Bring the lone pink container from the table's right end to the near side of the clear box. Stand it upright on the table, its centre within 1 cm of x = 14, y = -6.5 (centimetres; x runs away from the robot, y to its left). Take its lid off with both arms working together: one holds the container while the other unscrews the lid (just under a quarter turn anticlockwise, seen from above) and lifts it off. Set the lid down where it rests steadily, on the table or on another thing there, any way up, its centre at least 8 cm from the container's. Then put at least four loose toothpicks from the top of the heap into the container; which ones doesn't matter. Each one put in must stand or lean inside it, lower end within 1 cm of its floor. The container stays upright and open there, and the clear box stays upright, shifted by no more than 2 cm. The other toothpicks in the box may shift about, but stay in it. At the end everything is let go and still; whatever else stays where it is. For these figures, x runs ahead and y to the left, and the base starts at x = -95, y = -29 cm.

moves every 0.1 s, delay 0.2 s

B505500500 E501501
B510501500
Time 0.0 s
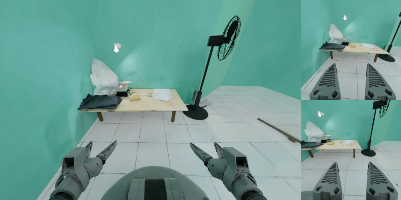C529 R568614334500537593600500500119e549561172 L437607332497532595600497505120e441559168 E500530

B515501500
B519502500
B520502500
B521503499
B521503499
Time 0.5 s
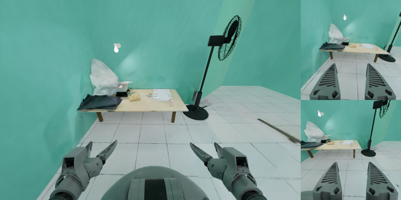C529 R568614334500537593600500500119e549561173 L437607333497532595600497505120e441559168 E500530

B522503499
B522503500
B522503500
B522504500
B522504499
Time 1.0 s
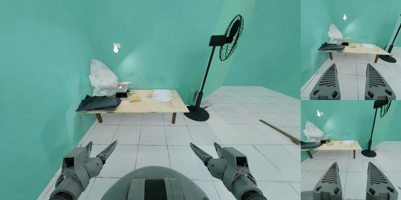C529 R571612332501537593600500499119e550559171 L439606332497532595600497504120e442558167 E500530

B522504499
B522504499
B521503499
B521503499
B521503499
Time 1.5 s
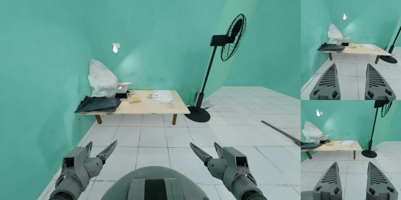C529 R566614332501537593600500499119e546561170 L435608331497532595600497504120e438560166 E500530

B522504499
B522504500
B522504499
B522504499
B522504499
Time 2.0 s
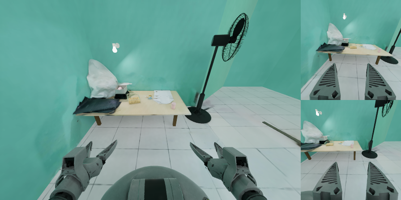C530 R568615328501537593600500499119e548562167 L437609328498532595600497503120e439561163 E500530

B522503499
B522503500
B522503499
B521504499
B521504499
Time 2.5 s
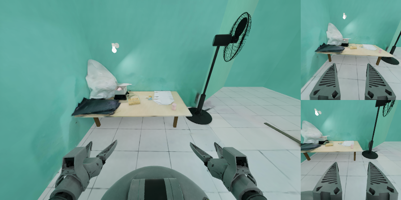C530 R570614330501537593600500499119e549561169 L438608330497532595600497504120e441560165 E500530

B521504499
B522504499
B522503499
B522503499
B522503499
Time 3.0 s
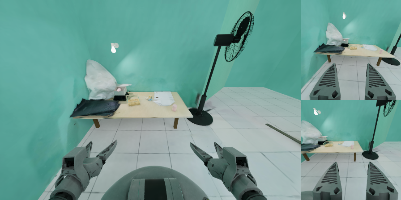C529 R570614335502537593600500498119e548561174 L439608336498532595600497503120e440560171 E500530

B522504499
B522504500
B522504500
B521504499
B521503499
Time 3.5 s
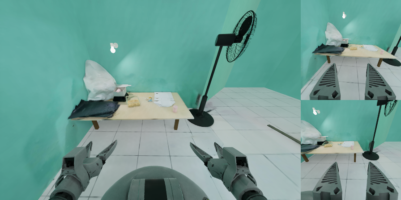C529 R573615330502537593600500498119e552562168 L442609330498532595600497503120e444561165 E500530

B521503499
B522503499
B522504499
B522504499
B522504499
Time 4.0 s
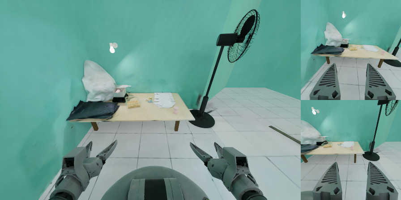C529 R568614332501537593600500500119e548561171 L436608331497532595600497504120e440560166 E500530

B522504499
B522503499
B522503499
B522503499
B521504500
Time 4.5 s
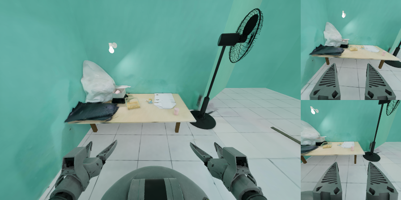C530 R570612334501537593600500499119e550559172 L439606333497532595600497504120e442558168 E500530

B521504500
B521504499
B522504499
B522503499
B522503499
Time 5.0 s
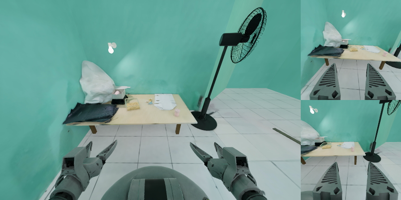C529 R570614330502537593600500498119e548561168 L438608330498532595600497503120e440560165 E500530

B522503499
B522504499
B522504499
B522504499
B521504499
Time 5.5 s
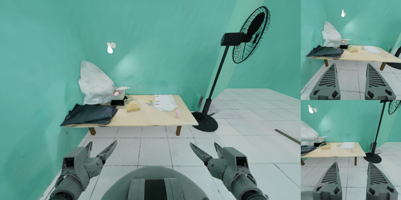C530 R567616333501537593600500499119e546563171 L435610332497532595600497504120e438562167 E500530

B521504499
B521503499
B522503500
B522503500
B522504499
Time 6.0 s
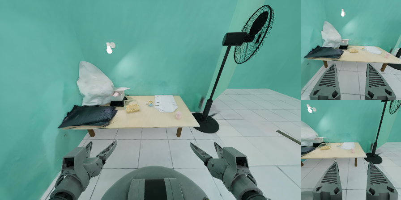C529 R572610329502537593600500498119e550557168 L440603330498532595600497503120e442556165 E500530

B522504499
B522504499
B522504499
B522503499
B522503499
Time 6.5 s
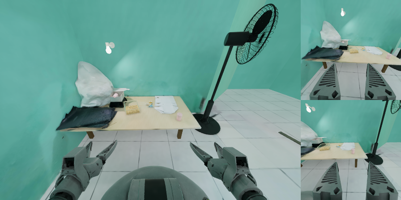C530 R565615328502537593600500498119e543562166 L433608328498532595600497503120e435561163 E500530

B521503499
B521504499
B521504500
B522504499
B522504499
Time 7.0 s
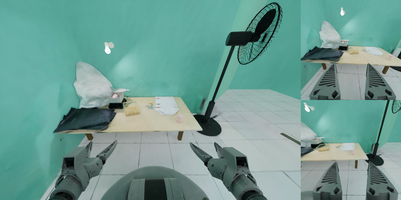C530 R568619329501537593600500499119e548566167 L437613328497532595600497504120e440565163 E500530

B522504499
B522504499
B522503499
B522503499
B522503499
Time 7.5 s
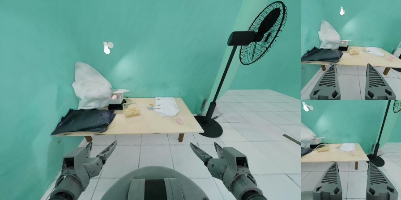C530 R570616331500537593600500500119e552563169 L439610329496532595600497505120e444562164 E500530

B521503500
B521504500
B521504499
B522504499
B522504499
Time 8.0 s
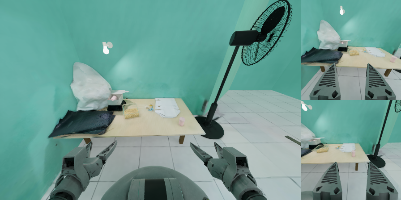C529 R569612335501537593600500499119e549559174 L438606335497532595600497504120e440558170 E500530

B522504499
B522504499
B522503500
B522503499
B522503499
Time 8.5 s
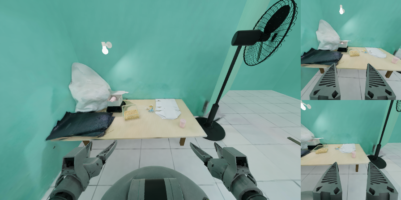C530 R572616331501537593600500499119e551564169 L440610330497532595600497504120e443562165 E500530

B521504499
B521504499
B521504499
B522504499
B522503500
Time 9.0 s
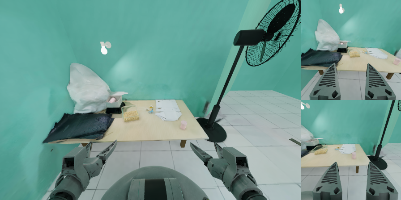C529 R569613330502537593600500498119e548560169 L438607331498532595600497503120e439559166 E500530

B522503499
B522503499
B522504499
B522504499
B521504499
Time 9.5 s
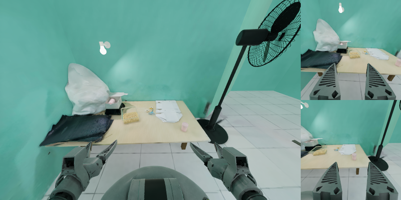C529 R568610334501537593600500499119e549557172 L437604333497532595600497504120e441556168 E500530

B521504500
B521504499
B522503499
B522503499
B522503499
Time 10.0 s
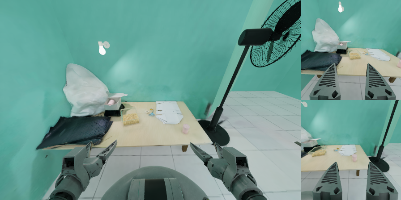C530 R575616331502537593600500498119e554564169 L444610331498532595600497503120e446562166 E500530

B522504499
B522504499
B522504499
B522504499
B522504500
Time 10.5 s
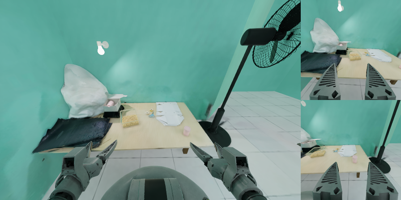C530 R571615328500537593600500500119e553562166 L440609326496532595600497505120e445561161 E500530

B521504500
B521503499
B521503499
B521503499
B522503499
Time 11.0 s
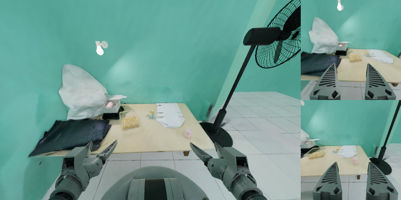C530 R572616332501537593600500499119e551564170 L440610332498532595600497503120e443562167 E500530

B522504499
B522504499
B522504499
B522504499
B522504500
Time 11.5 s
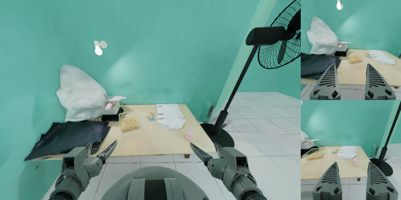C530 R567617331501537593600500498119e546564169 L435611331498532595600497503120e437563166 E500530

B517503500
B512503500
B507502500
hold
hold
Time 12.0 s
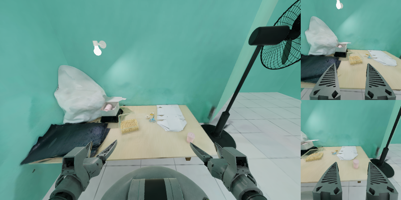C530 R569617334502537593600500498119e548564172 L438610334498532595600497503120e440563169 E500530

hold
hold
R505512508500496500481
R510523516500492500481
R511526522500491500492
R510525523501490500500
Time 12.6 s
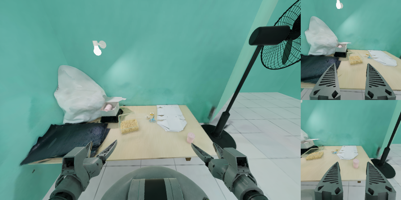C530 R571620335498538593600499502103e550568174 L438610334498532595600497503120e440563169 E500530

R511525524501490501500
R507515518501494501500
R507514518501494500500
R510522519501491500500
R513524523501490500500
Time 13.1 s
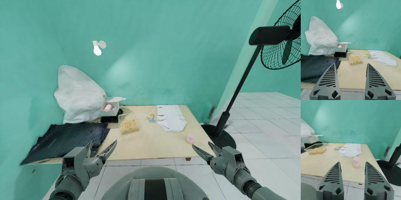C530 R576633343484538591599500517098e562585185 L438610334498532595600497503120e440563169 E500530

R509514518501494500500
R509513519502494500500
R509517518501492500500
R511516519501493500500
R509511517501495500500
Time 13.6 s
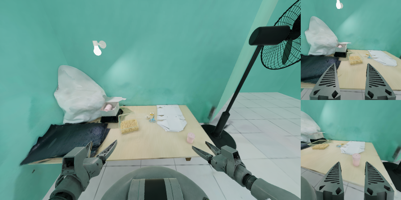C529 R581644349472539588595500530098e573593195 L439609334499532595600497502120e440561169 E500530

R507507513501496500500
R504505511501497500500
R504504510501497500500
R502504508501497500500
R502503507
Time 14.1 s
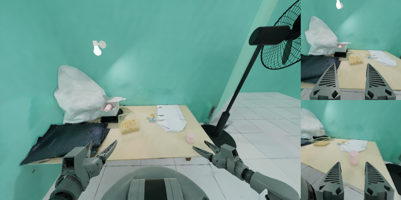C529 R585650355466539585593500537098e580598205 L439609334499532595600497502120e440561169 E500530

R501502506501498501500
R500502506
R501501506501498500500
R500501506
R501501506
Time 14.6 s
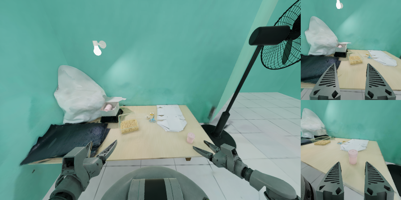C530 R585654358462539584591500541098e582601210 L438610334498532595600497503120e440563169 E500530

R500500504
R499498502
R498498502
R498498502
R499499502
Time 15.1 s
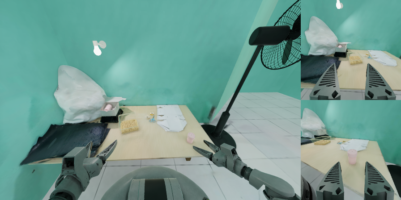C530 R586655359461538584591500542098e583601212 L438610334498532595600497503120e440563169 E500530

hold
hold
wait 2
R495505511500499500494
R489510522500499500494
R490509527500500500488
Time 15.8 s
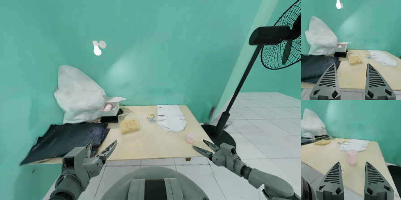C530 R585655360461538584591500542097e583602213 L438610334498532595600497503120e440563169 E500530

R494508524500501500488
R496507519500501499490
R497506514
R498505511
R499505510
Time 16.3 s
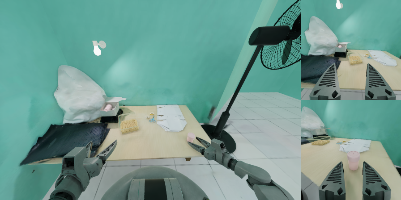C529 R581658369461538584591500542079e582604220 L439609334499532595600497502120e440561169 E500530

R499505509
R499504507
R500504505
R500504505
R500504505
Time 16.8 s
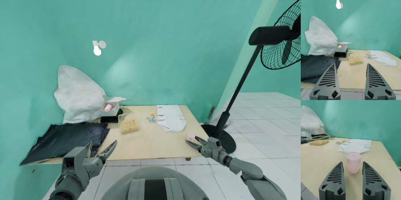C529 R579659373461538584591500542079e582605224 L439609334499532595600497502120e440561169 E500530

R500503505
R500503504
R501503502500500500494
R502502500500500500494
R501500500500500500488
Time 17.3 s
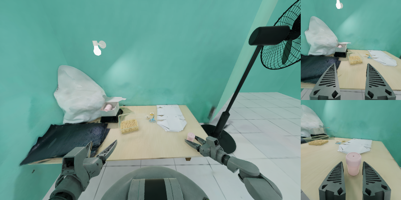C529 R578660375461538584591500542077e581606226 L439609334499532595600497502120e440561169 E500530

R501500500500500500488
R501500500500500500488
R501500500500500500488
R501500500500500500488
R501500500500500500488
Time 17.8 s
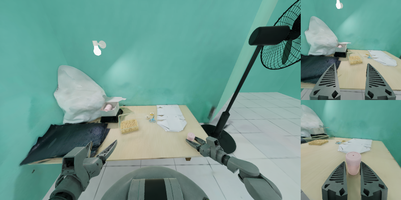C529 R578661375461538584591500542055e581606226 L439609334499532595600497502120e440561169 E500530

R501500500500500500488
R501500500500500500488
R501500500500500500494
R500500500500500500494
R500500500500500500494
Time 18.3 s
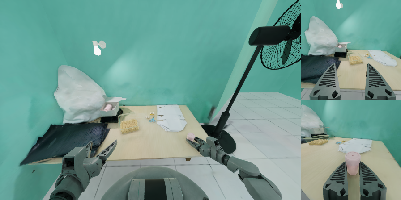C529 R578661375461538584590500543049e581606226 L439609334499532595600497502120e440561169 E500530

R500500500500500500504
hold
hold
R493491500 L500498514496502500460
R486482500 L500496527493503501460
R482483498 L504489538493504501474
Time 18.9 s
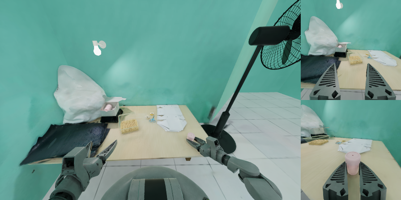C529 R578660376461538584590500543049e581606226 L439610334499534594600497502109e439564171 E500530

R482488496 L504487541493505501500
R480490496499499501500 L503485543493505502500e475587609
R486495496 L503485532496504501500e480557585
R479499496499496500500 L504487533499504502500e459527569
R482501496499496500500 L502490523496502502500
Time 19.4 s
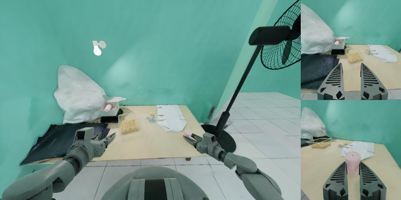C529 R571652376460537584590499543049e580606223 L439610348504548587600498497073e430594197 E500530

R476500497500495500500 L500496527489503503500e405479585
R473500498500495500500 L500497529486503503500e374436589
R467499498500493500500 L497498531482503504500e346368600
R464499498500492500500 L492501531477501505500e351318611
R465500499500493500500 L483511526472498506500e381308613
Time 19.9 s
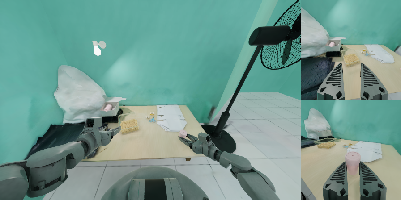C529 R559652374454538580587500550049e580606223 L446607359510550586599497490073e411594220 E500530

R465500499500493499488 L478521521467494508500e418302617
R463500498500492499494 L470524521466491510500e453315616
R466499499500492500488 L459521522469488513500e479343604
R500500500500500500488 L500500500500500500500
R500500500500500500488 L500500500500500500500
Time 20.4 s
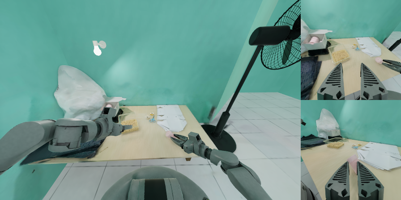C529 R541652373443538573579500561031e580606225 L463612363524568569596491474073e379560248 E500530

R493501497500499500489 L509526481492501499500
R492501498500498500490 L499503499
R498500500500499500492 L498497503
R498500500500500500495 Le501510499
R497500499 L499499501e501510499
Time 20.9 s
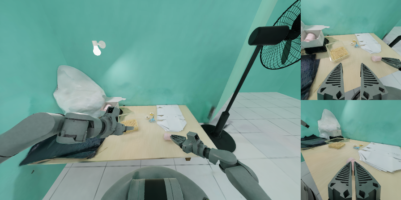C529 R540652373443538573579500562006e580607226 L464614362524571566596492474073e377551255 E500530

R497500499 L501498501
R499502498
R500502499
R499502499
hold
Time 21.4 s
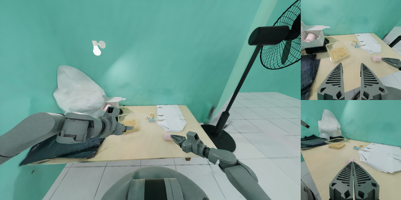C529 R540651374442537573578500562000e580607226 L464614363524571566596492474073e378552255 E500530

hold
hold
hold
hold
R499498501498498496540
R498495502495496492540
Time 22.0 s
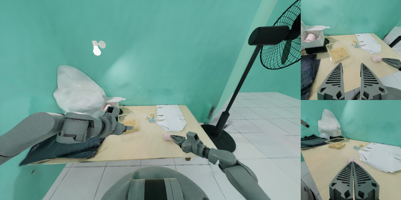C529 R539651373443538573579500562000e581606227 L464614363524571566596492474073e378553255 E500530

R498489505494494488540
R497487506493492486540
R498487508493492485539
R500487509493493484522
R501489509493493484508
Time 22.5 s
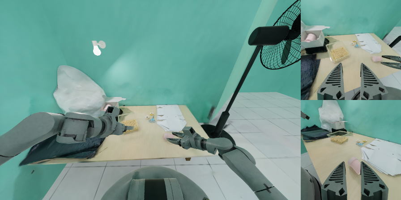C529 R538651373444556562572495569069e588605236 L464614363524571566596492474073e378553255 E500530

R502490511494493485500
R503490512494493485500
R504490512494494484500
R505488515494494484500
R505487516494494485500
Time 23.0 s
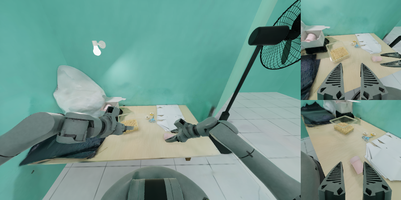C529 R535651372455578544559489580083e598599260 L464614363524571566596492474073e378553255 E500530

R507485519495494485500
R506485519495494485500
R505483519496495485500
R503482520496495485500
R499484517495494486500
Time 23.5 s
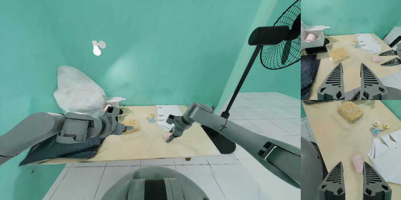C529 R536653372474593525544488589083e599585287 L464614363524571566596492474073e378553255 E500530

R495487514494494486500e474469544
R494489511493494486500
R496484516495495486500
R495482517495495486500
R493485513494494486500
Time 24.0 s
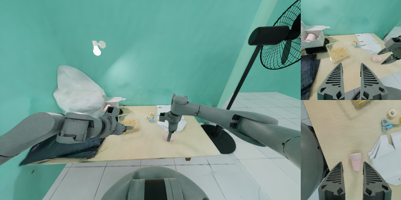C529 R537652375499600509529491595083e587571308 L464614363524571566596492474073e378553255 E500530

R492485514494492486500
R491486513494492487500
R490487512496494490500
R490488510497495492500
R492492505498497496500
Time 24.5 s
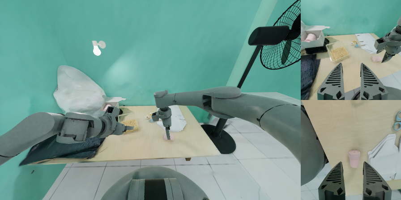C529 R538650378524597498517498599083e568554321 L464614363524571566596492474073e378553255 E500530

R492492505
R496497500
R498498499
R498498499
R498498499
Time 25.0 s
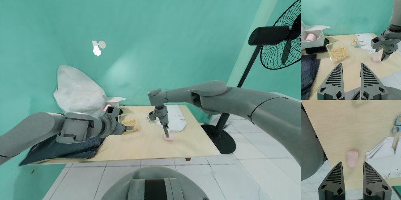C529 R536649380530595497513499599083e559549323 L464614363524571566596492474073e378553255 E500530

R499498499
hold
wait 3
R503510500500500500494
R507521499500501500494
R508526498499501500490
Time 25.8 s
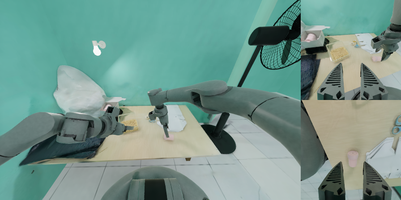C529 R536648379530595497513499599082e559549323 L464614363524571566596492474073e378553255 E500530

R508523498499500500495e499505498
R506519500e499500500
R503508503
R503507503
R503508501
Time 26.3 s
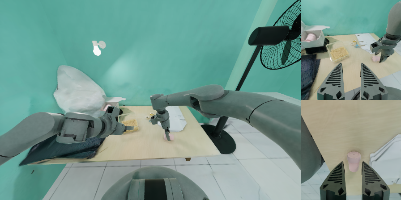C529 R539658378529596495514501599072e559553322 L464614363524571566596492474073e378553255 E500530

R503510499
R503509499e497496501
R503508499e497495501
R500502506
R502504503
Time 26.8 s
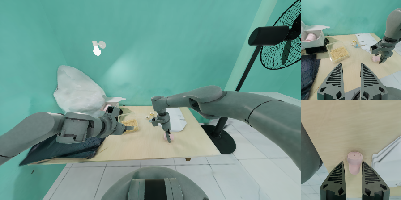C529 R540662378529595494514501599072e558553322 L464614363524571566596492474073e378553255 E500530

R502506500
R502505499500501499494
R502504499500501499494e498498500
R501503498500500500488e500497501
R499499503501499500488
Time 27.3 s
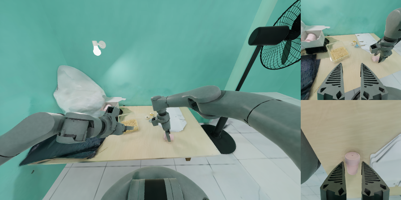C529 R541663379530595495515500599068e558553322 L464614363524571566596492474073e378553255 E500530

R500499502501499500488
R500499502501500500488
R501499502501500500488
R501499502500500500488
R501500501500500500494
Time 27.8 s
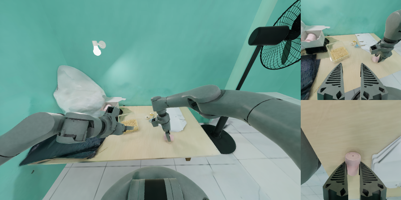C529 R540664378529595495515500599049e558552322 L464614363524571566596492474073e378553255 E500530

R500501501500499500494
R500501500500499500494
R501500500500500500504
hold
hold
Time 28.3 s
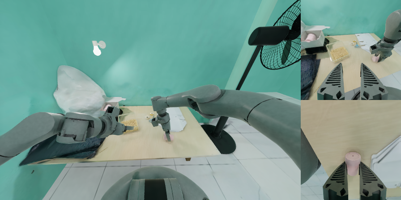C529 R540664378529596495514500599049e559552322 L464614363524571566596492474073e378552256 E500530

hold
R496488500501501504500 L499502503496500501500
R492477499502503509500 L498505507493499502500
R486475497503504515500 L491497518492498505500
R483479496504505517500 L491495522490497505500e504445550
R480489493504505518500 L485488531490496506500e508433554
R477497491504504518500 L482486535489495507500e514428558
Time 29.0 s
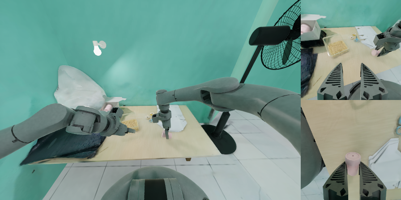C529 R534656379514599499517498599049e570547323 L466621361523581555596490475073e379547267 E500530

R477504486503504518500 L480486537487494508500e522423562
R476506486503504518500e537516481 L478486539484493509500e531421564
R475507486503503518500e535517479 L479486541483494510500e541423567
R472502489503503519500 L477486542482494511500e550426567
R473504487503503519500 L478485543484499512488e557435562
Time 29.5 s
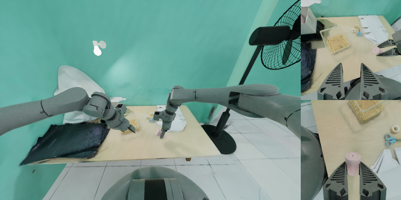C529 R521653377482598509524495597049e591551316 L466626365518591538597490479073e385530287 E500530

R473505487503503518500 L483484543487503511488e561449554
R472504487503503518500 L496486534493509506495e550470537
R471503487503503519500 L505498518495513503500
R471503487503503519500 L504505507498515502500
R472503488503504519500 L506508502500516500500
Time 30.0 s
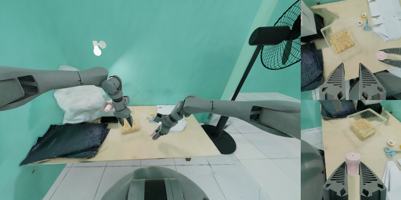C529 R506652375453586519530495595049e604561304 L459625378506599514597498475060e405511309 E500530

R470503489503503519500e509529469 L505511496500515499500e504501503
R468504490504502519500e503531471 L504511495500515499500e503499501
R466510492503501517500 L505504499501514499500
R465509499503500515500 L505504498501513499500
R470505502503500511500 L503507495500510500500
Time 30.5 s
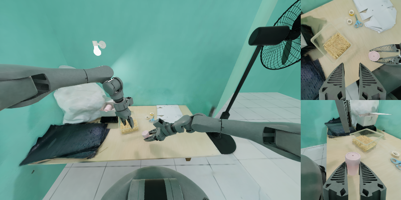C529 R490652372429564528535498594049e609573291 L462628380510599513587498450060e410511313 E500530

R469505503502498510500 L501508495499509500500e501495500
R466505508502498510500 L501507497500510499500e501492499
R469505508502498509500 L505500503502509498500
R472504505502498507500 L505501502502509499500
R476503506502498506500 L501503501501508499500
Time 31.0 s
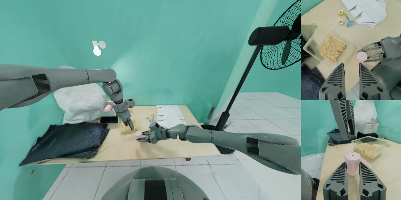C529 R475655376418548530534500594049e600583289 L463631378513598512575498434060e410511313 E500530

R478502504501498506500e475516499 L501503500501507499500e502489498
R482502503501499505500e478514498 L500503501501505499500e504486498
R488505498 L504494507503504499500
R492505498 L505498504502506499500
R493505500500499501500 L504503501501509499500
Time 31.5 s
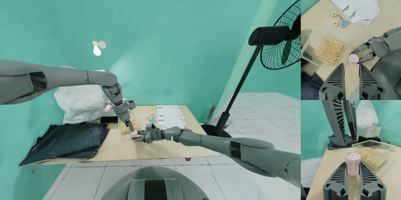C529 R466656379413540529532500595049e589590290 L464633378515598511566498425060e411508312 E500530

R493506499 L504503500501509499500
R495504499 L504501500501505499500e503493499
R496504498 L503500501501503499500e504492499
R497505497 L505497503501504499500
R497506497 L504499502501504499500
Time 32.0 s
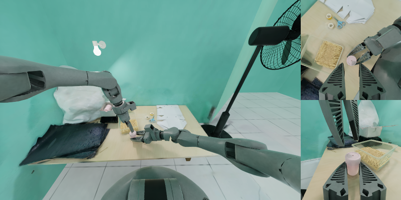C529 R463658380412539529531500595049e585592291 L464634378517598511558499418060e411507312 E500530

R497507497 L503501501501504499500
R497506497 L502501500501503499500
R498504496
R498502496
R498502496
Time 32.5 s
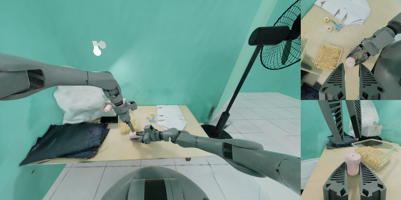C529 R463660380412539529531500595049e583592291 L466634378518598511553499415060e412505312 E500530

R499502496
R499502496
R499501497
R499501498
hold
hold
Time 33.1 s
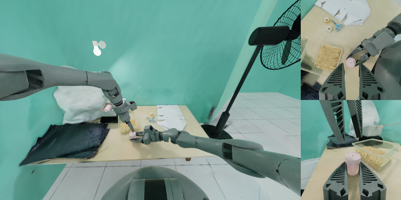C529 R462660380412538529531500595049e583593290 L466634378519598511553499415060e411506312 E500530

hold
R500499500 L501511500
R500498500 L501523500501500498500
R501498500 L500530499
R501497501 L499529498500500498500
R501498502 L500525499
R501498503 L499522498
R502498504 L499514499
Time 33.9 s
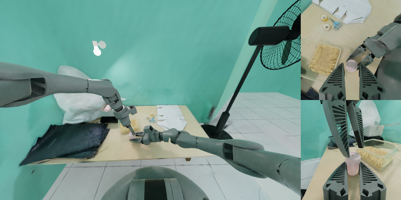C529 R462660378412538528530500595049e584592290 L466644379522597512552499415060e411511313 E500530

R502499504 L500507499500500501495
R501499503 L501503500500500501495
R501498503 L502502499500501500489e499505500
R501498503 L501502499500501500489e499505500
R500498501 L498503499500500501489
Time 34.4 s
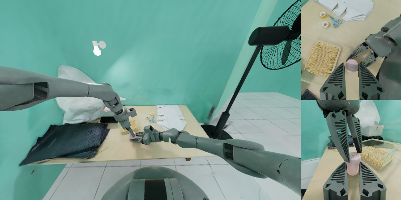C529 R462660379412539528531500595049e584592290 L466648379522597512553499415053e411514314 E500530

R500498502 L498501500500499501489
R500498502 L498501500500500501495
R500498501 L498501500500500501495
R500498502501503501500 L498501500500494501495
R500498502501506501500 L498501500500488501505
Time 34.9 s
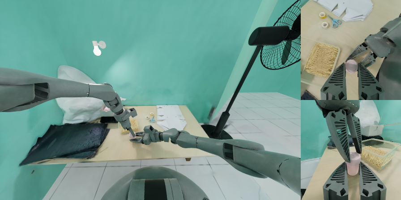C529 R462660379412539528531500595049e584593290 L467648379522597512553499415050e410515314 E500530

R499500498500508501500 L498503496499484500500
R500500497499508501500 L497503495499483500500
R500500497499508501500 L498503495499482500500
R500500499499509501500 L498503497499482500500
R500501499499509501500 L498503497499483500500
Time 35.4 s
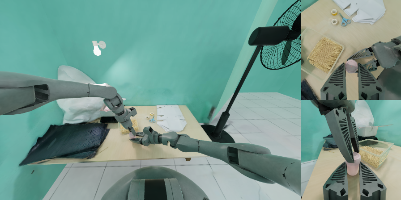C529 R462660380416538539541499591049e587594287 L466648380518597518572500431050e409517313 E500530

R501500500499510500500 L499503497499482500500
R501500500499510500500 L499502498499482500500e495513498
R501499500500509501500 L500502498500482500500e494513498
R501502499500509501500 L500505495499482499500
R501501500500509500500 L500503497499482499500
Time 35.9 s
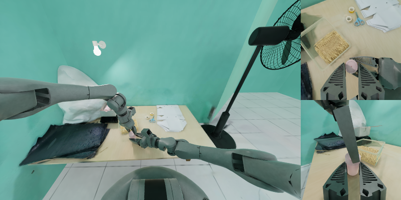C529 R462659380423538551555499583049e589596282 L466647380510597523591500458050e408520313 E500530

R500500500499509500500 L499503497499482500500
R501500500499510500500e493510486 L500503497500482500500
R501500500500506501500e494508489 L501502497500490500500
L501502496e505490502
R500500501 L501496498e506483502
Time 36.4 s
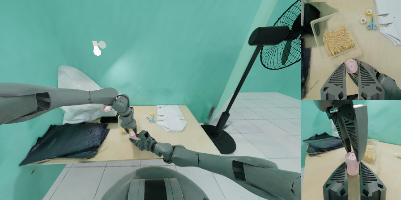C529 R463660380432538562567500574049e587599277 L465648380503597525599500488050e407522313 E500530

R501500503 L502488501
R503501504 L504489501
R503503502 L504491499
R502502501 L503492498e505485501
R503503501 L503493498e507483501
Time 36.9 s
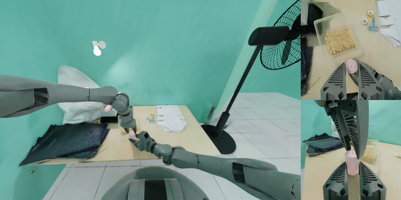C529 R462660380431537562567501574048e586600276 L465645380503597525600500490050e408518313 E500530

R504502503 L505490501
R504502503 L506491501
R503502502 L505493500
L505494500e507487501
L505496500e509486501
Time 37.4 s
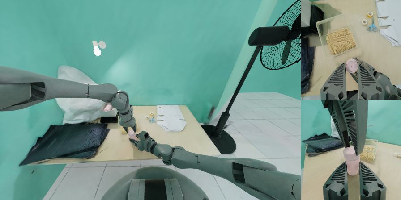C529 R463660380432537563568500574048e586600276 L464643380503597524600500490050e410513313 E500530

R500501500 L507494504
L508496503
L507498501
L507498501
L505499500
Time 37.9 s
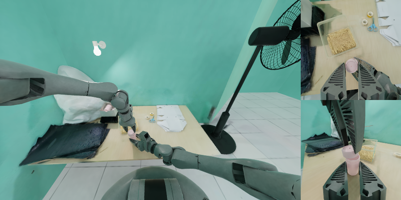C529 R463660381432537563568500573048e586600276 L464642379502597524600500490050e411510313 E500530

L503500500
hold
hold
hold
hold
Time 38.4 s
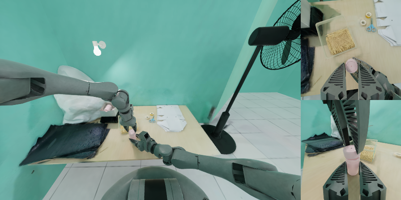C529 R463660381432537563568500573048e586600276 L465641379503597524599499489050e411509313 E500530

R500501499500500500518 L487500495
R500501499500500500518 L474500490
R500500500500500500512 L463501487
L462502487
L466502488
R506497495500499500500 L472512490
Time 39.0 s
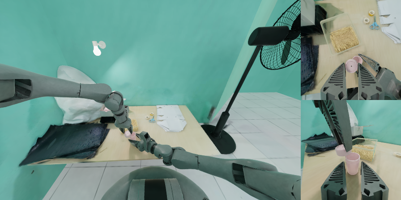C529 R463661380432537563568500573064e587600276 L456642376503597524599500488050e405510309 E500530

R513496489500497500500 L475523491
R514498489499497499500 L480524490
R518497488499495500511 L482527490
R521495486499493500510 L482529492
R519495493500496500506 L485522492
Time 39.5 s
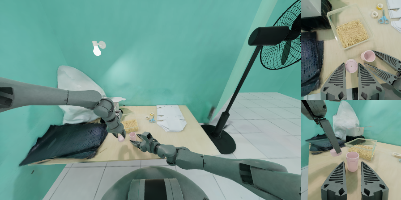C529 R467659376429538560565500576066e592598275 L445650372503597525599500488050e398513304 E500530

R517492496500495500500 L491513495
R516491495500493500500 L494510498
R517491498501494500500 L494510498
R514491499500495501500 L495508498
R509493501500497501500 L496505498
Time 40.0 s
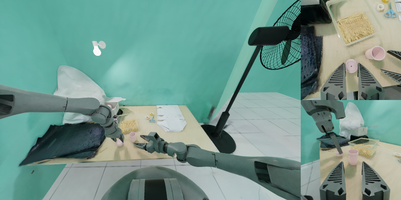C529 R475657371423538551555500584073e601593274 L441658370504597525599499489050e397517303 E500530

R508494503500498500500 L497505499
R507494502500498500500 L497506499
R507494502500498500500e503498498 L498507498
R506494502500498501500 L499506498
R506500497500497500500 L498505499
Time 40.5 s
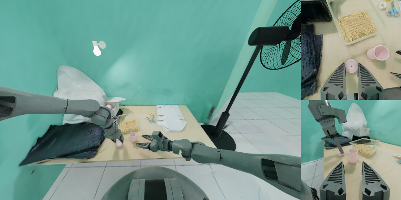C529 R479654370420538546550500587073e605590274 L441660370504597525599499489050e397518304 E500530

R506500498 L498505499
R506497500500498500500 L498505499
R504496500 L499504499
R503496504 L499503498
R501496504 L498503498
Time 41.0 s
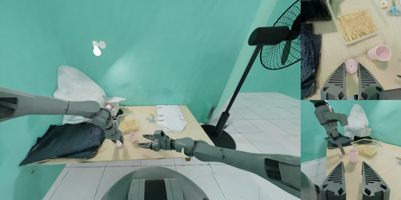C529 R481654368418538542545501589073e606589273 L441662370503597525599499489050e397519304 E500530

R501496504 L498503497
R501497504 L499503497
R501497504 L498503498
R500498502 L498503498
R500498501 L498503497
L498503497
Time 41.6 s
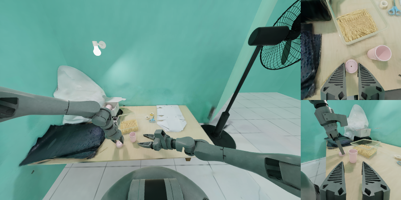C529 R482654369418538542545500589073e606588273 L441662370504597525599499489050e397519304 E500530

L498503497
L498503497499500500518
L498503497499500500518
L498502498500500500511
L499501498
hold
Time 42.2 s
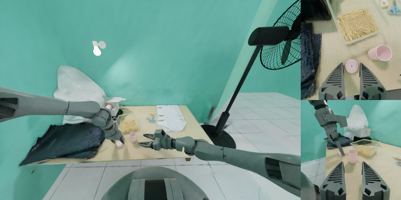C529 R482653369418538542546500589073e607588274 L440662370504597525599499489066e397519304 E500530

hold
hold
L499487501
L500474501
L501461509500500500495
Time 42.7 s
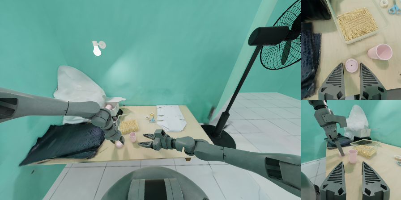C529 R482653369418538542546500589073e607588274 L440662369504597524599499489067e397519304 E500530

L503453518500500500495
L504456532503497501489
L507462541505495501489e512489508
L509478542506492501489e514498513
L508495536506490501489
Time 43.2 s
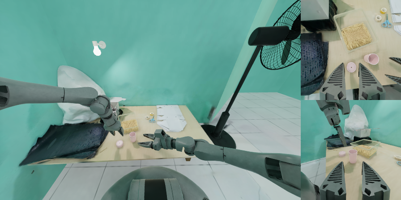C529 R482653369418538542546500589073e607588274 L441644377503596526600499493055e397512303 E500530

L508501530505491501489
L509500531505491501489
L510500534506490501489
L510501530506491501489
L510505530505491501492
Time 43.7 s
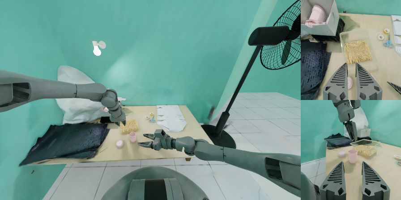C529 R482653369418538542546500589073e607588274 L443640396496593536599500511031e404513309 E500530

L510508532505491501500
L510508527505493501500
L509515518502496500500e525506514
L507519513e524506512
L508513513501500500500
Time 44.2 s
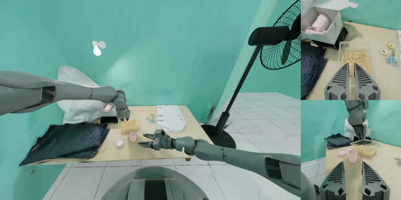C529 R482653369418538542546500589073e607588274 L445643411489589543597500526021e414518316 E500530

L508512509
L506509504501500500500
L506507503
L505508503e512501505
L505508503e514500505
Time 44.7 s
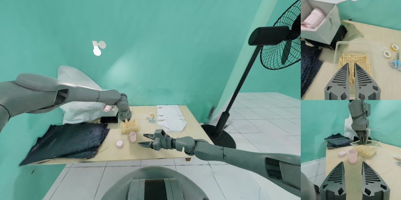C529 R482653369418538542546500589073e607588274 L446649416488589544596499528021e421521320 E500530

L507501506
L506500506
L505503504
L506506501
L506506500
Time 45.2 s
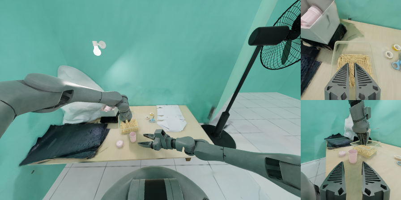C529 R482653369418538542546500589073e607588274 L446652417488589545596499528021e424522321 E500530

L505504500
L505501500
L505501499
L506500499
L506500499
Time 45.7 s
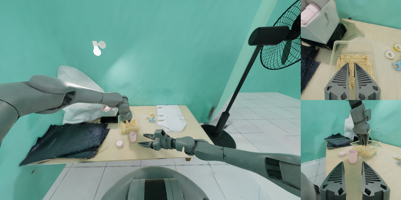C529 R482653369418538542546500589073e607588274 L446654418488589545596499528021e425523322 E500530

L505500499
L503500499
L502500499
L502500500
hold
hold
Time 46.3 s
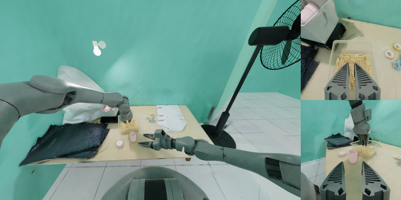C529 R482653369418538542546500589073e607588274 L447654418488589544596499527021e426523322 E500530

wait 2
L499500502
L499501504500499500500
L499501505
L500502504500499501500
L500502504
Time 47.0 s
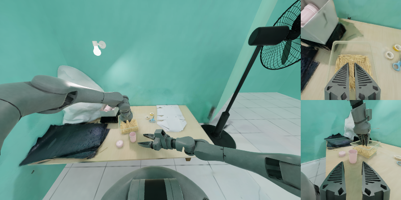C529 R482653369418538542546500589073e607588274 L447654419488589544596499528021e427524322 E500530

L499502505
L498502505
L500501503
L500501503
L500502504
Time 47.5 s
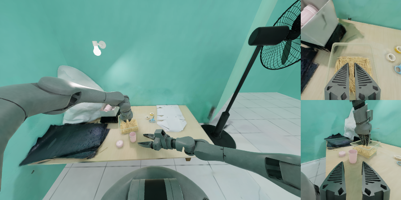C529 R482653369418538542546500589073e607588274 L447654421487589544596500529021e429525323 E500530

L500502504
L500502503
L500502503
L500503502
L501504500
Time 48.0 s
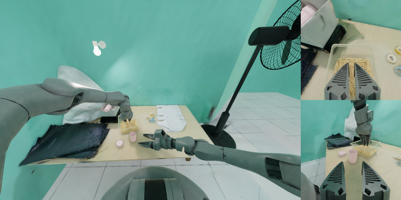C529 R482653369418538542546500589073e607588274 L446655423487589544596500529021e431526323 E500530

L501503499
L500502500
L500502501
L500503501
L500503500
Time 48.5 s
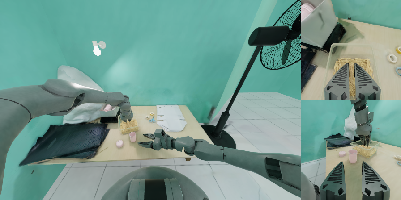C529 R482653369418538542546500589073e607588274 L446656423487589544596500529021e432527324 E500530

L500502500
L500502501
L499502501
L499502501
L499502501
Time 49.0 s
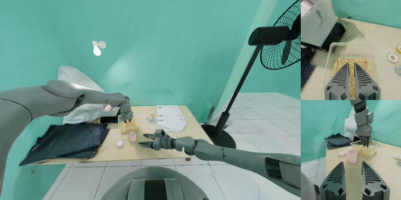C529 R482653369418538542546500589073e607588274 L447657423487589544596500529021e432528324 E500530

L500500500
hold
hold
L498498500
L497497501
L497498501
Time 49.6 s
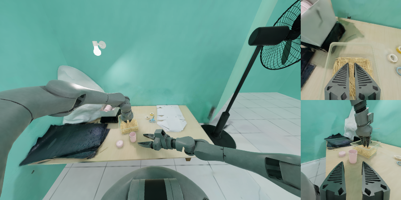C529 R482653369418538542546500589073e607588274 L447657423487589544596500529021e432528324 E500530

L496498501
L496498501
L495498502500499500488
L495498502501499500487
L496498501
L495498501500499500508
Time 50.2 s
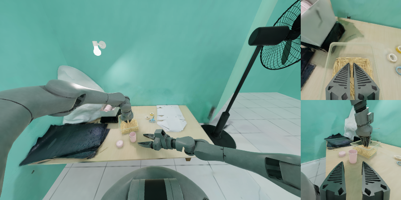C529 R482653369418538542546500589073e607588274 L447657423487589544596500528009e432527324 E500530

L498498493500499500508
L503499483
L502500487
L499500496
L498503500
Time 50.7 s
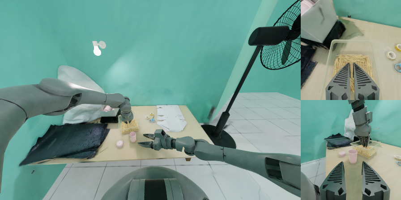C529 R482653369418538542546500589073e607588274 L448657419487589544596499529012e429526323 E500530

L498506501
L498506500500500500494
L501504499500501500494
L502504498
L502504498
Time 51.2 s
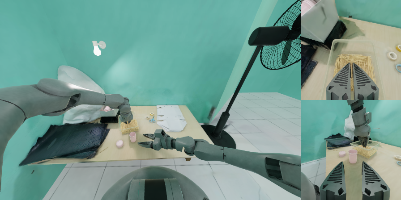C529 R482653369418538542546500589073e607588274 L447657419487589544596499530005e428526323 E500530

L502504497
L502504497
L502497497
L502490497
L500482499
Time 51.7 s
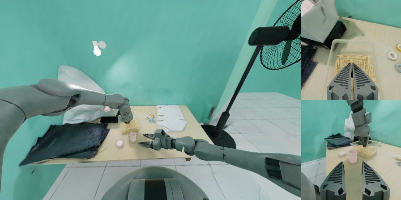C529 R482653369418538542546500589073e607588274 L447657419487589545596499529003e428526323 E500530

L498476501
L499483501
L500493501
L500498499
hold
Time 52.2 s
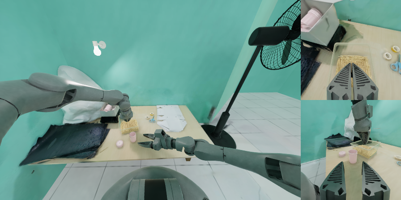C529 R482653369418538542546500589073e607588274 L448650419487589544596500528003e426521322 E500530

hold
hold
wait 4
L500502500500500500530
L501504500500501500530
L501506500500501500515
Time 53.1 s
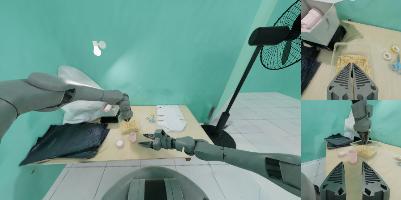C529 R482653369418538542546500589073e607588274 L448650419487589544596499529010e426521322 E500530

L502508499
L502507499
L503505500500500500489
L503505501501501501489
L504504500501501500495
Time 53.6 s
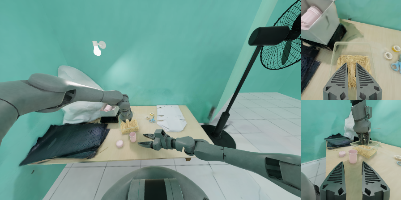C529 R482653369418538542546500589073e607588274 L447651418488589544596499529029e426522322 E500530

L504503500
L503503500e506499502
L502503500e506499502
L505498503
L503499502
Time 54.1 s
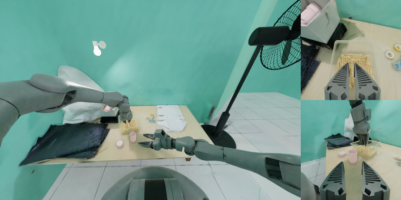C529 R482653369418538542546500589073e607588274 L447653418487589544596499529020e426522322 E500530

hold
hold
hold
hold
hold
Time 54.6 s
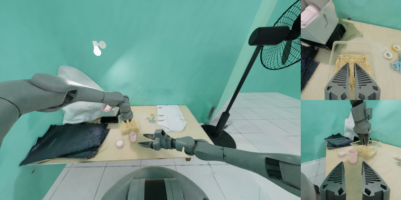C529 R482653369418538542546500589073e607588274 L448653418488589545596499528020e427522322 E500530

L500501502
L499502504
L499504503
L500506501
L501505500
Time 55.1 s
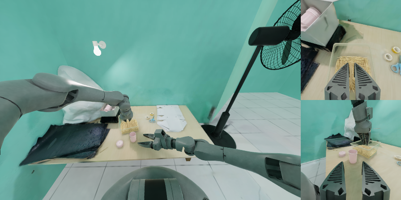C529 R482653369418538542546500589073e607588274 L448652421488588546596499529020e428522322 E500530

L501505500
L501505501
L501506502
L502505500
L502506500
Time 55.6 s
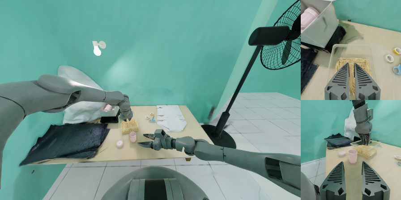C529 R482653369418538542546500589073e607588274 L447653423487588546596499529020e430524323 E500530

L501506501
L501506499
L502506497
L502506497
L502506497
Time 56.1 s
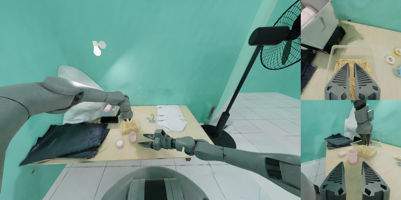C529 R482653369418538542546500589073e607588274 L447654424487588546596499529020e432525324 E500530

L502505497
L501505497
L501505497
L501505497
L501505497
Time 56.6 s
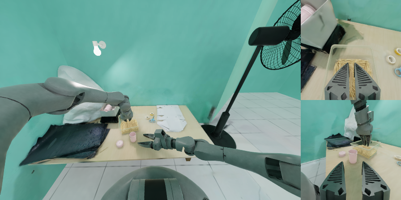C529 R482653369418538542546500589073e607588274 L447655424488588545596499529020e432526324 E500530

L501505497
L501505497
L501505497
L501505498
L500505498
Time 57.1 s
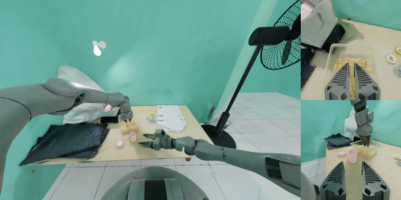C529 R482653369418538542546500589073e607588274 L447656424488588545596499529020e433526324 E500530

L500505498
L500505498
L500505498
L500505498
L500500500
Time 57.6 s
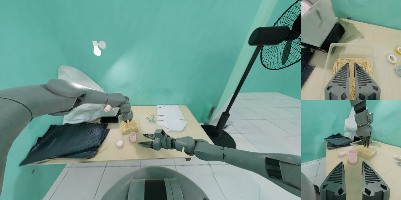C529 R482653369418538542546500589073e607588274 L447657424488588545596498529020e433527324 E500530

hold
hold
hold
hold
hold
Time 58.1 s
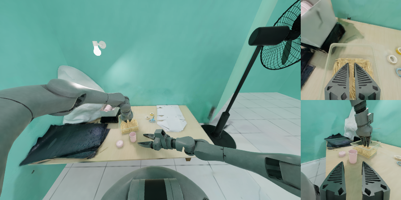C529 R482653369418538542546500589073e607588274 L447657424488588545596499529020e433527324 E500530

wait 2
L500501497
L501501494
L500501495499500500488
L496501498499500500488
L496500499
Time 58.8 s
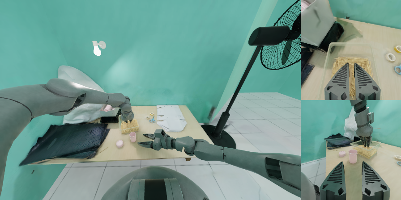C529 R482653369418538542546500589073e607588274 L449657423488589545596499527016e433527324 E500530

L498500500
L497500500
L497501500
L498500499500499500507
L498499499500499500507
L499499496
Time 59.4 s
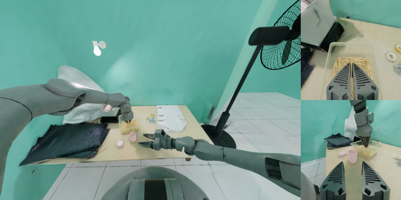C529 R482653369418538542546500589073e607588274 L448657423488589544596499527008e433527324 E500530

L499499494
L499499493
L498499494
L498499496
L497499499
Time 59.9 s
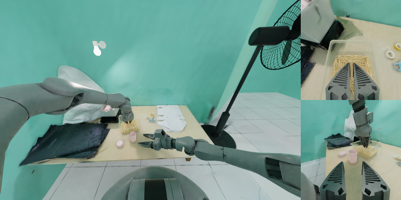C529 R482653369418538542546500589073e607588274 L449657420488589544596499527012e431526323 E500530

L497500500
L497502501
L497504501
L497506500
L499505499
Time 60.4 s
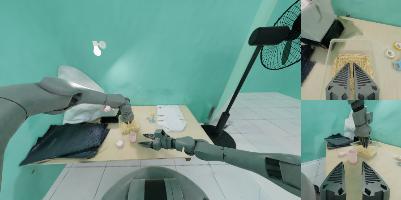C529 R482653369418538542546500589073e607588274 L449657419488589544596499527012e430525323 E500530

L499505499
L499505499
L500505498
L501505497
L501505497
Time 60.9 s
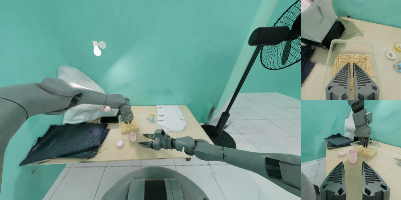C529 R482653369418538542546500589073e607588274 L449657420488589545596499528012e430526323 E500530

L501505497
L501505497
L501506497
L501507497
L501507497500501500494
L501507497500501500494
L501507496
L501506496
L500506496
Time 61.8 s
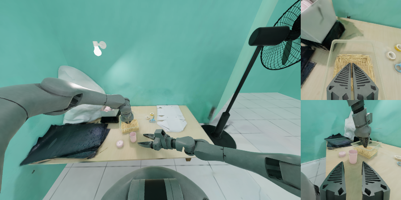C530 R480654370417538541545500589073e606590275 L446659421487588546596499528004e429527323 E500530

L500506495
L500499495
L500491496
L499482497
L498476500
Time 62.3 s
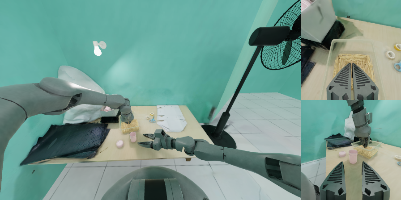C530 R480654370417538541545500589073e606590275 L447658420488588545596499528004e428526323 E500530

L499484501
L499494502
L498500500
hold
hold
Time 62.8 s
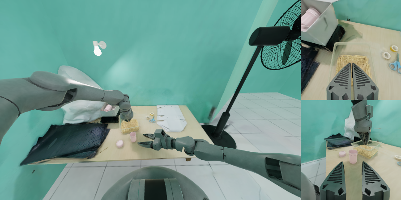C530 R480654370417538541545500589073e606590275 L447652419488589545596499528005e426522322 E500530

L501496499501502501500
L503493499502505501500
L504489500504508501500
L505487500506510501500
L506487499506510501500
L507487498506509500500
L507487497506509500500
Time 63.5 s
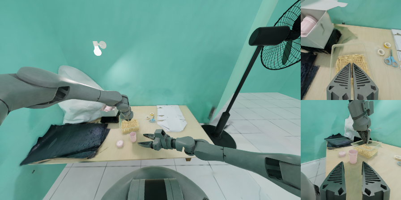C530 R480654370417538541545500589073e606590275 L449648418492586551599500515005e421518320 E500530

L507487496506509500500
L507488496506509499500
L507489496506509499500
L507491495506509499500
L508491494506509499500
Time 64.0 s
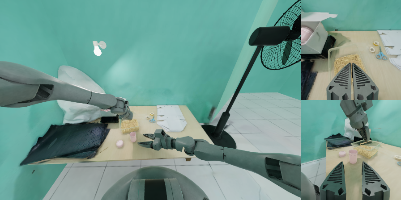C530 R480654370417538541545500589073e606590275 L454643415501581559600500498005e413515316 E500530

L508492492506509499500e480503488
L508492491507509499500e479505488
L508496488506508498500
L509496486505508498500
L510492488506509497500
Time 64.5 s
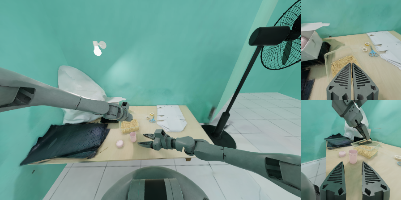C530 R480654370417538541545500589073e606590275 L458639411513574566598501481005e405515310 E500530

L510493488506509497500
L509493488506508497500
L509493487506508497500
L508494487506507497500
L508494488506507497500
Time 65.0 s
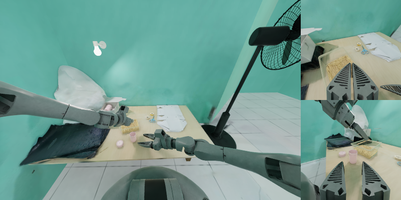C530 R480654370417538541545500589073e606590275 L463637403526566570594500465005e398517305 E500530

L508495489506506497500
L506496490506505497500e486513487
L506499488505506496500e487515488
L504503487504505496500
L504503489505505496500
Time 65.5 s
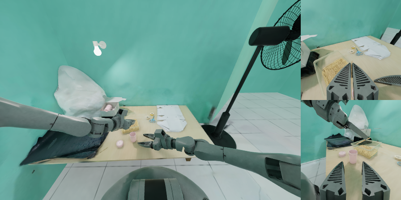C529 R482653369418538542546500589073e607588274 L469633397538557573588501453005e393520300 E500530

L504504489505505496500
L502507488505504497500
L503508488505504497500
L503509489505504496500
L502509489505503496500
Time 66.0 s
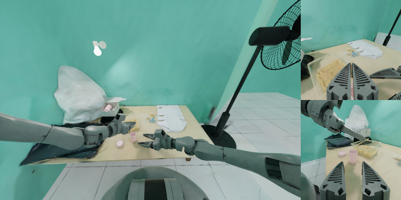C529 R482653369418538542546500589073e607588274 L471633392548548574584501445005e390526297 E500530

L501509490505503495500
L501508491505503495500
L501509491505502496500
L504508491506503495500
L503509492506503495500
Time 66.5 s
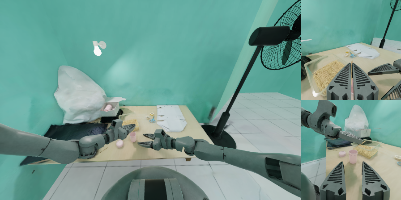C529 R482653369418538542546500589073e607588274 L470636389554536576581500442005e390536297 E500530

L503511489506503495500
L504511489506502495500
L504512488506502494500
L503512488506502494500
L503514486506503494500
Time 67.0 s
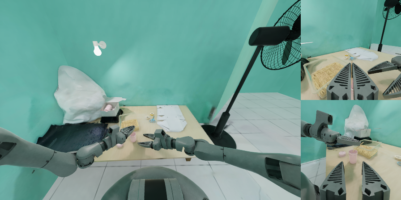C529 R482653369418538542546500589073e607588274 L469638387558522578580501440005e394549298 E500530

L505510488504503496500
L505510489503502497500e505524492
L504506493504501496500e505525490
L501513487502501496500
L503511489501501497500
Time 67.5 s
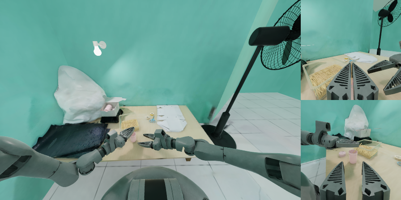C529 R482653369418538542546500589073e607588274 L468640385561509579579502439005e399563297 E500530

L505506492503501497500
L504505494503501496500
L505507492503502496500e507524486
L506505493502502498500e500516485
L503515488
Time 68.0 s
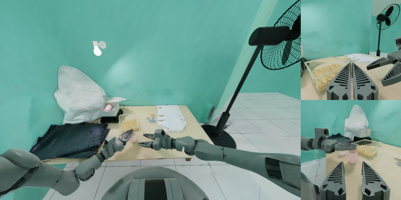C529 R482653369418538542546500589073e607588274 L467642384561501579579501439005e403573294 E500530

L501509492
L500503497
L501502497
L500502498
hold
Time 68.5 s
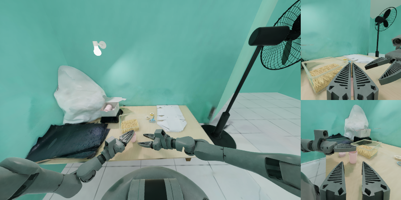C529 R482653369418538542546500589073e607588274 L468644382562500578578500438005e403576291 E500530

hold
hold
hold
L500500500500500500513
L500500500500500500513
L500500500500500500508
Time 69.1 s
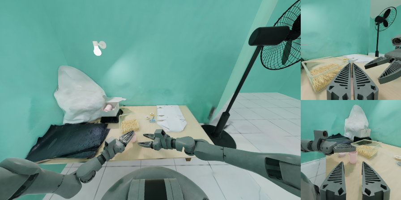C529 R482653369418538542546500589073e607588274 L468644381562500578578500438007e403576291 E500530

hold
hold
hold
hold
hold
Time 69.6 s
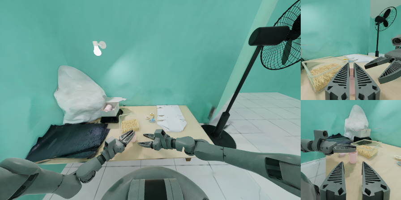C529 R482653369418538542546500589073e607588274 L468644381562500578578500438017e402576291 E500530

hold
L498490497500500500533
L495481494500500500533
L485475488500499500516
L479475481e468477477
L477479481e471481473
L478491476
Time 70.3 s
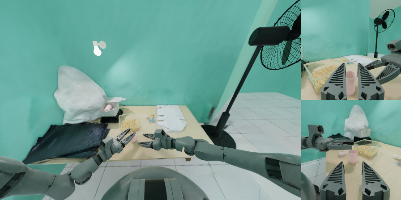C529 R482653369418538542546500589073e607588274 L466636377563499578578500437049e396570288 E500530

L488497485
L494500496
hold
hold
hold
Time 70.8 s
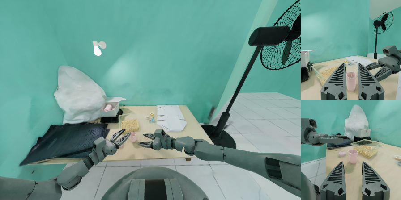C529 R482653369418538542546500589073e607588274 L460632371562500578578500438049e388564281 E500530

hold
hold
hold
hold
hold
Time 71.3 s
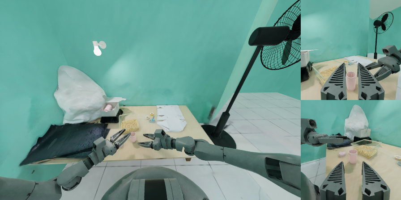C529 R482653369418538542546500589073e607588274 L460632370562500578578500438049e388564281 E500530

hold
hold
hold
hold
hold
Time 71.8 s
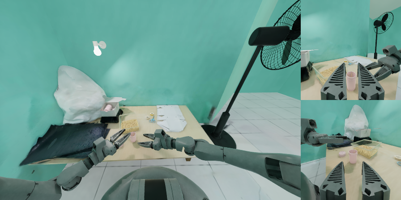C529 R482653369418538542546500589073e607588274 L459632370562500579579500438049e388564281 E500530

done
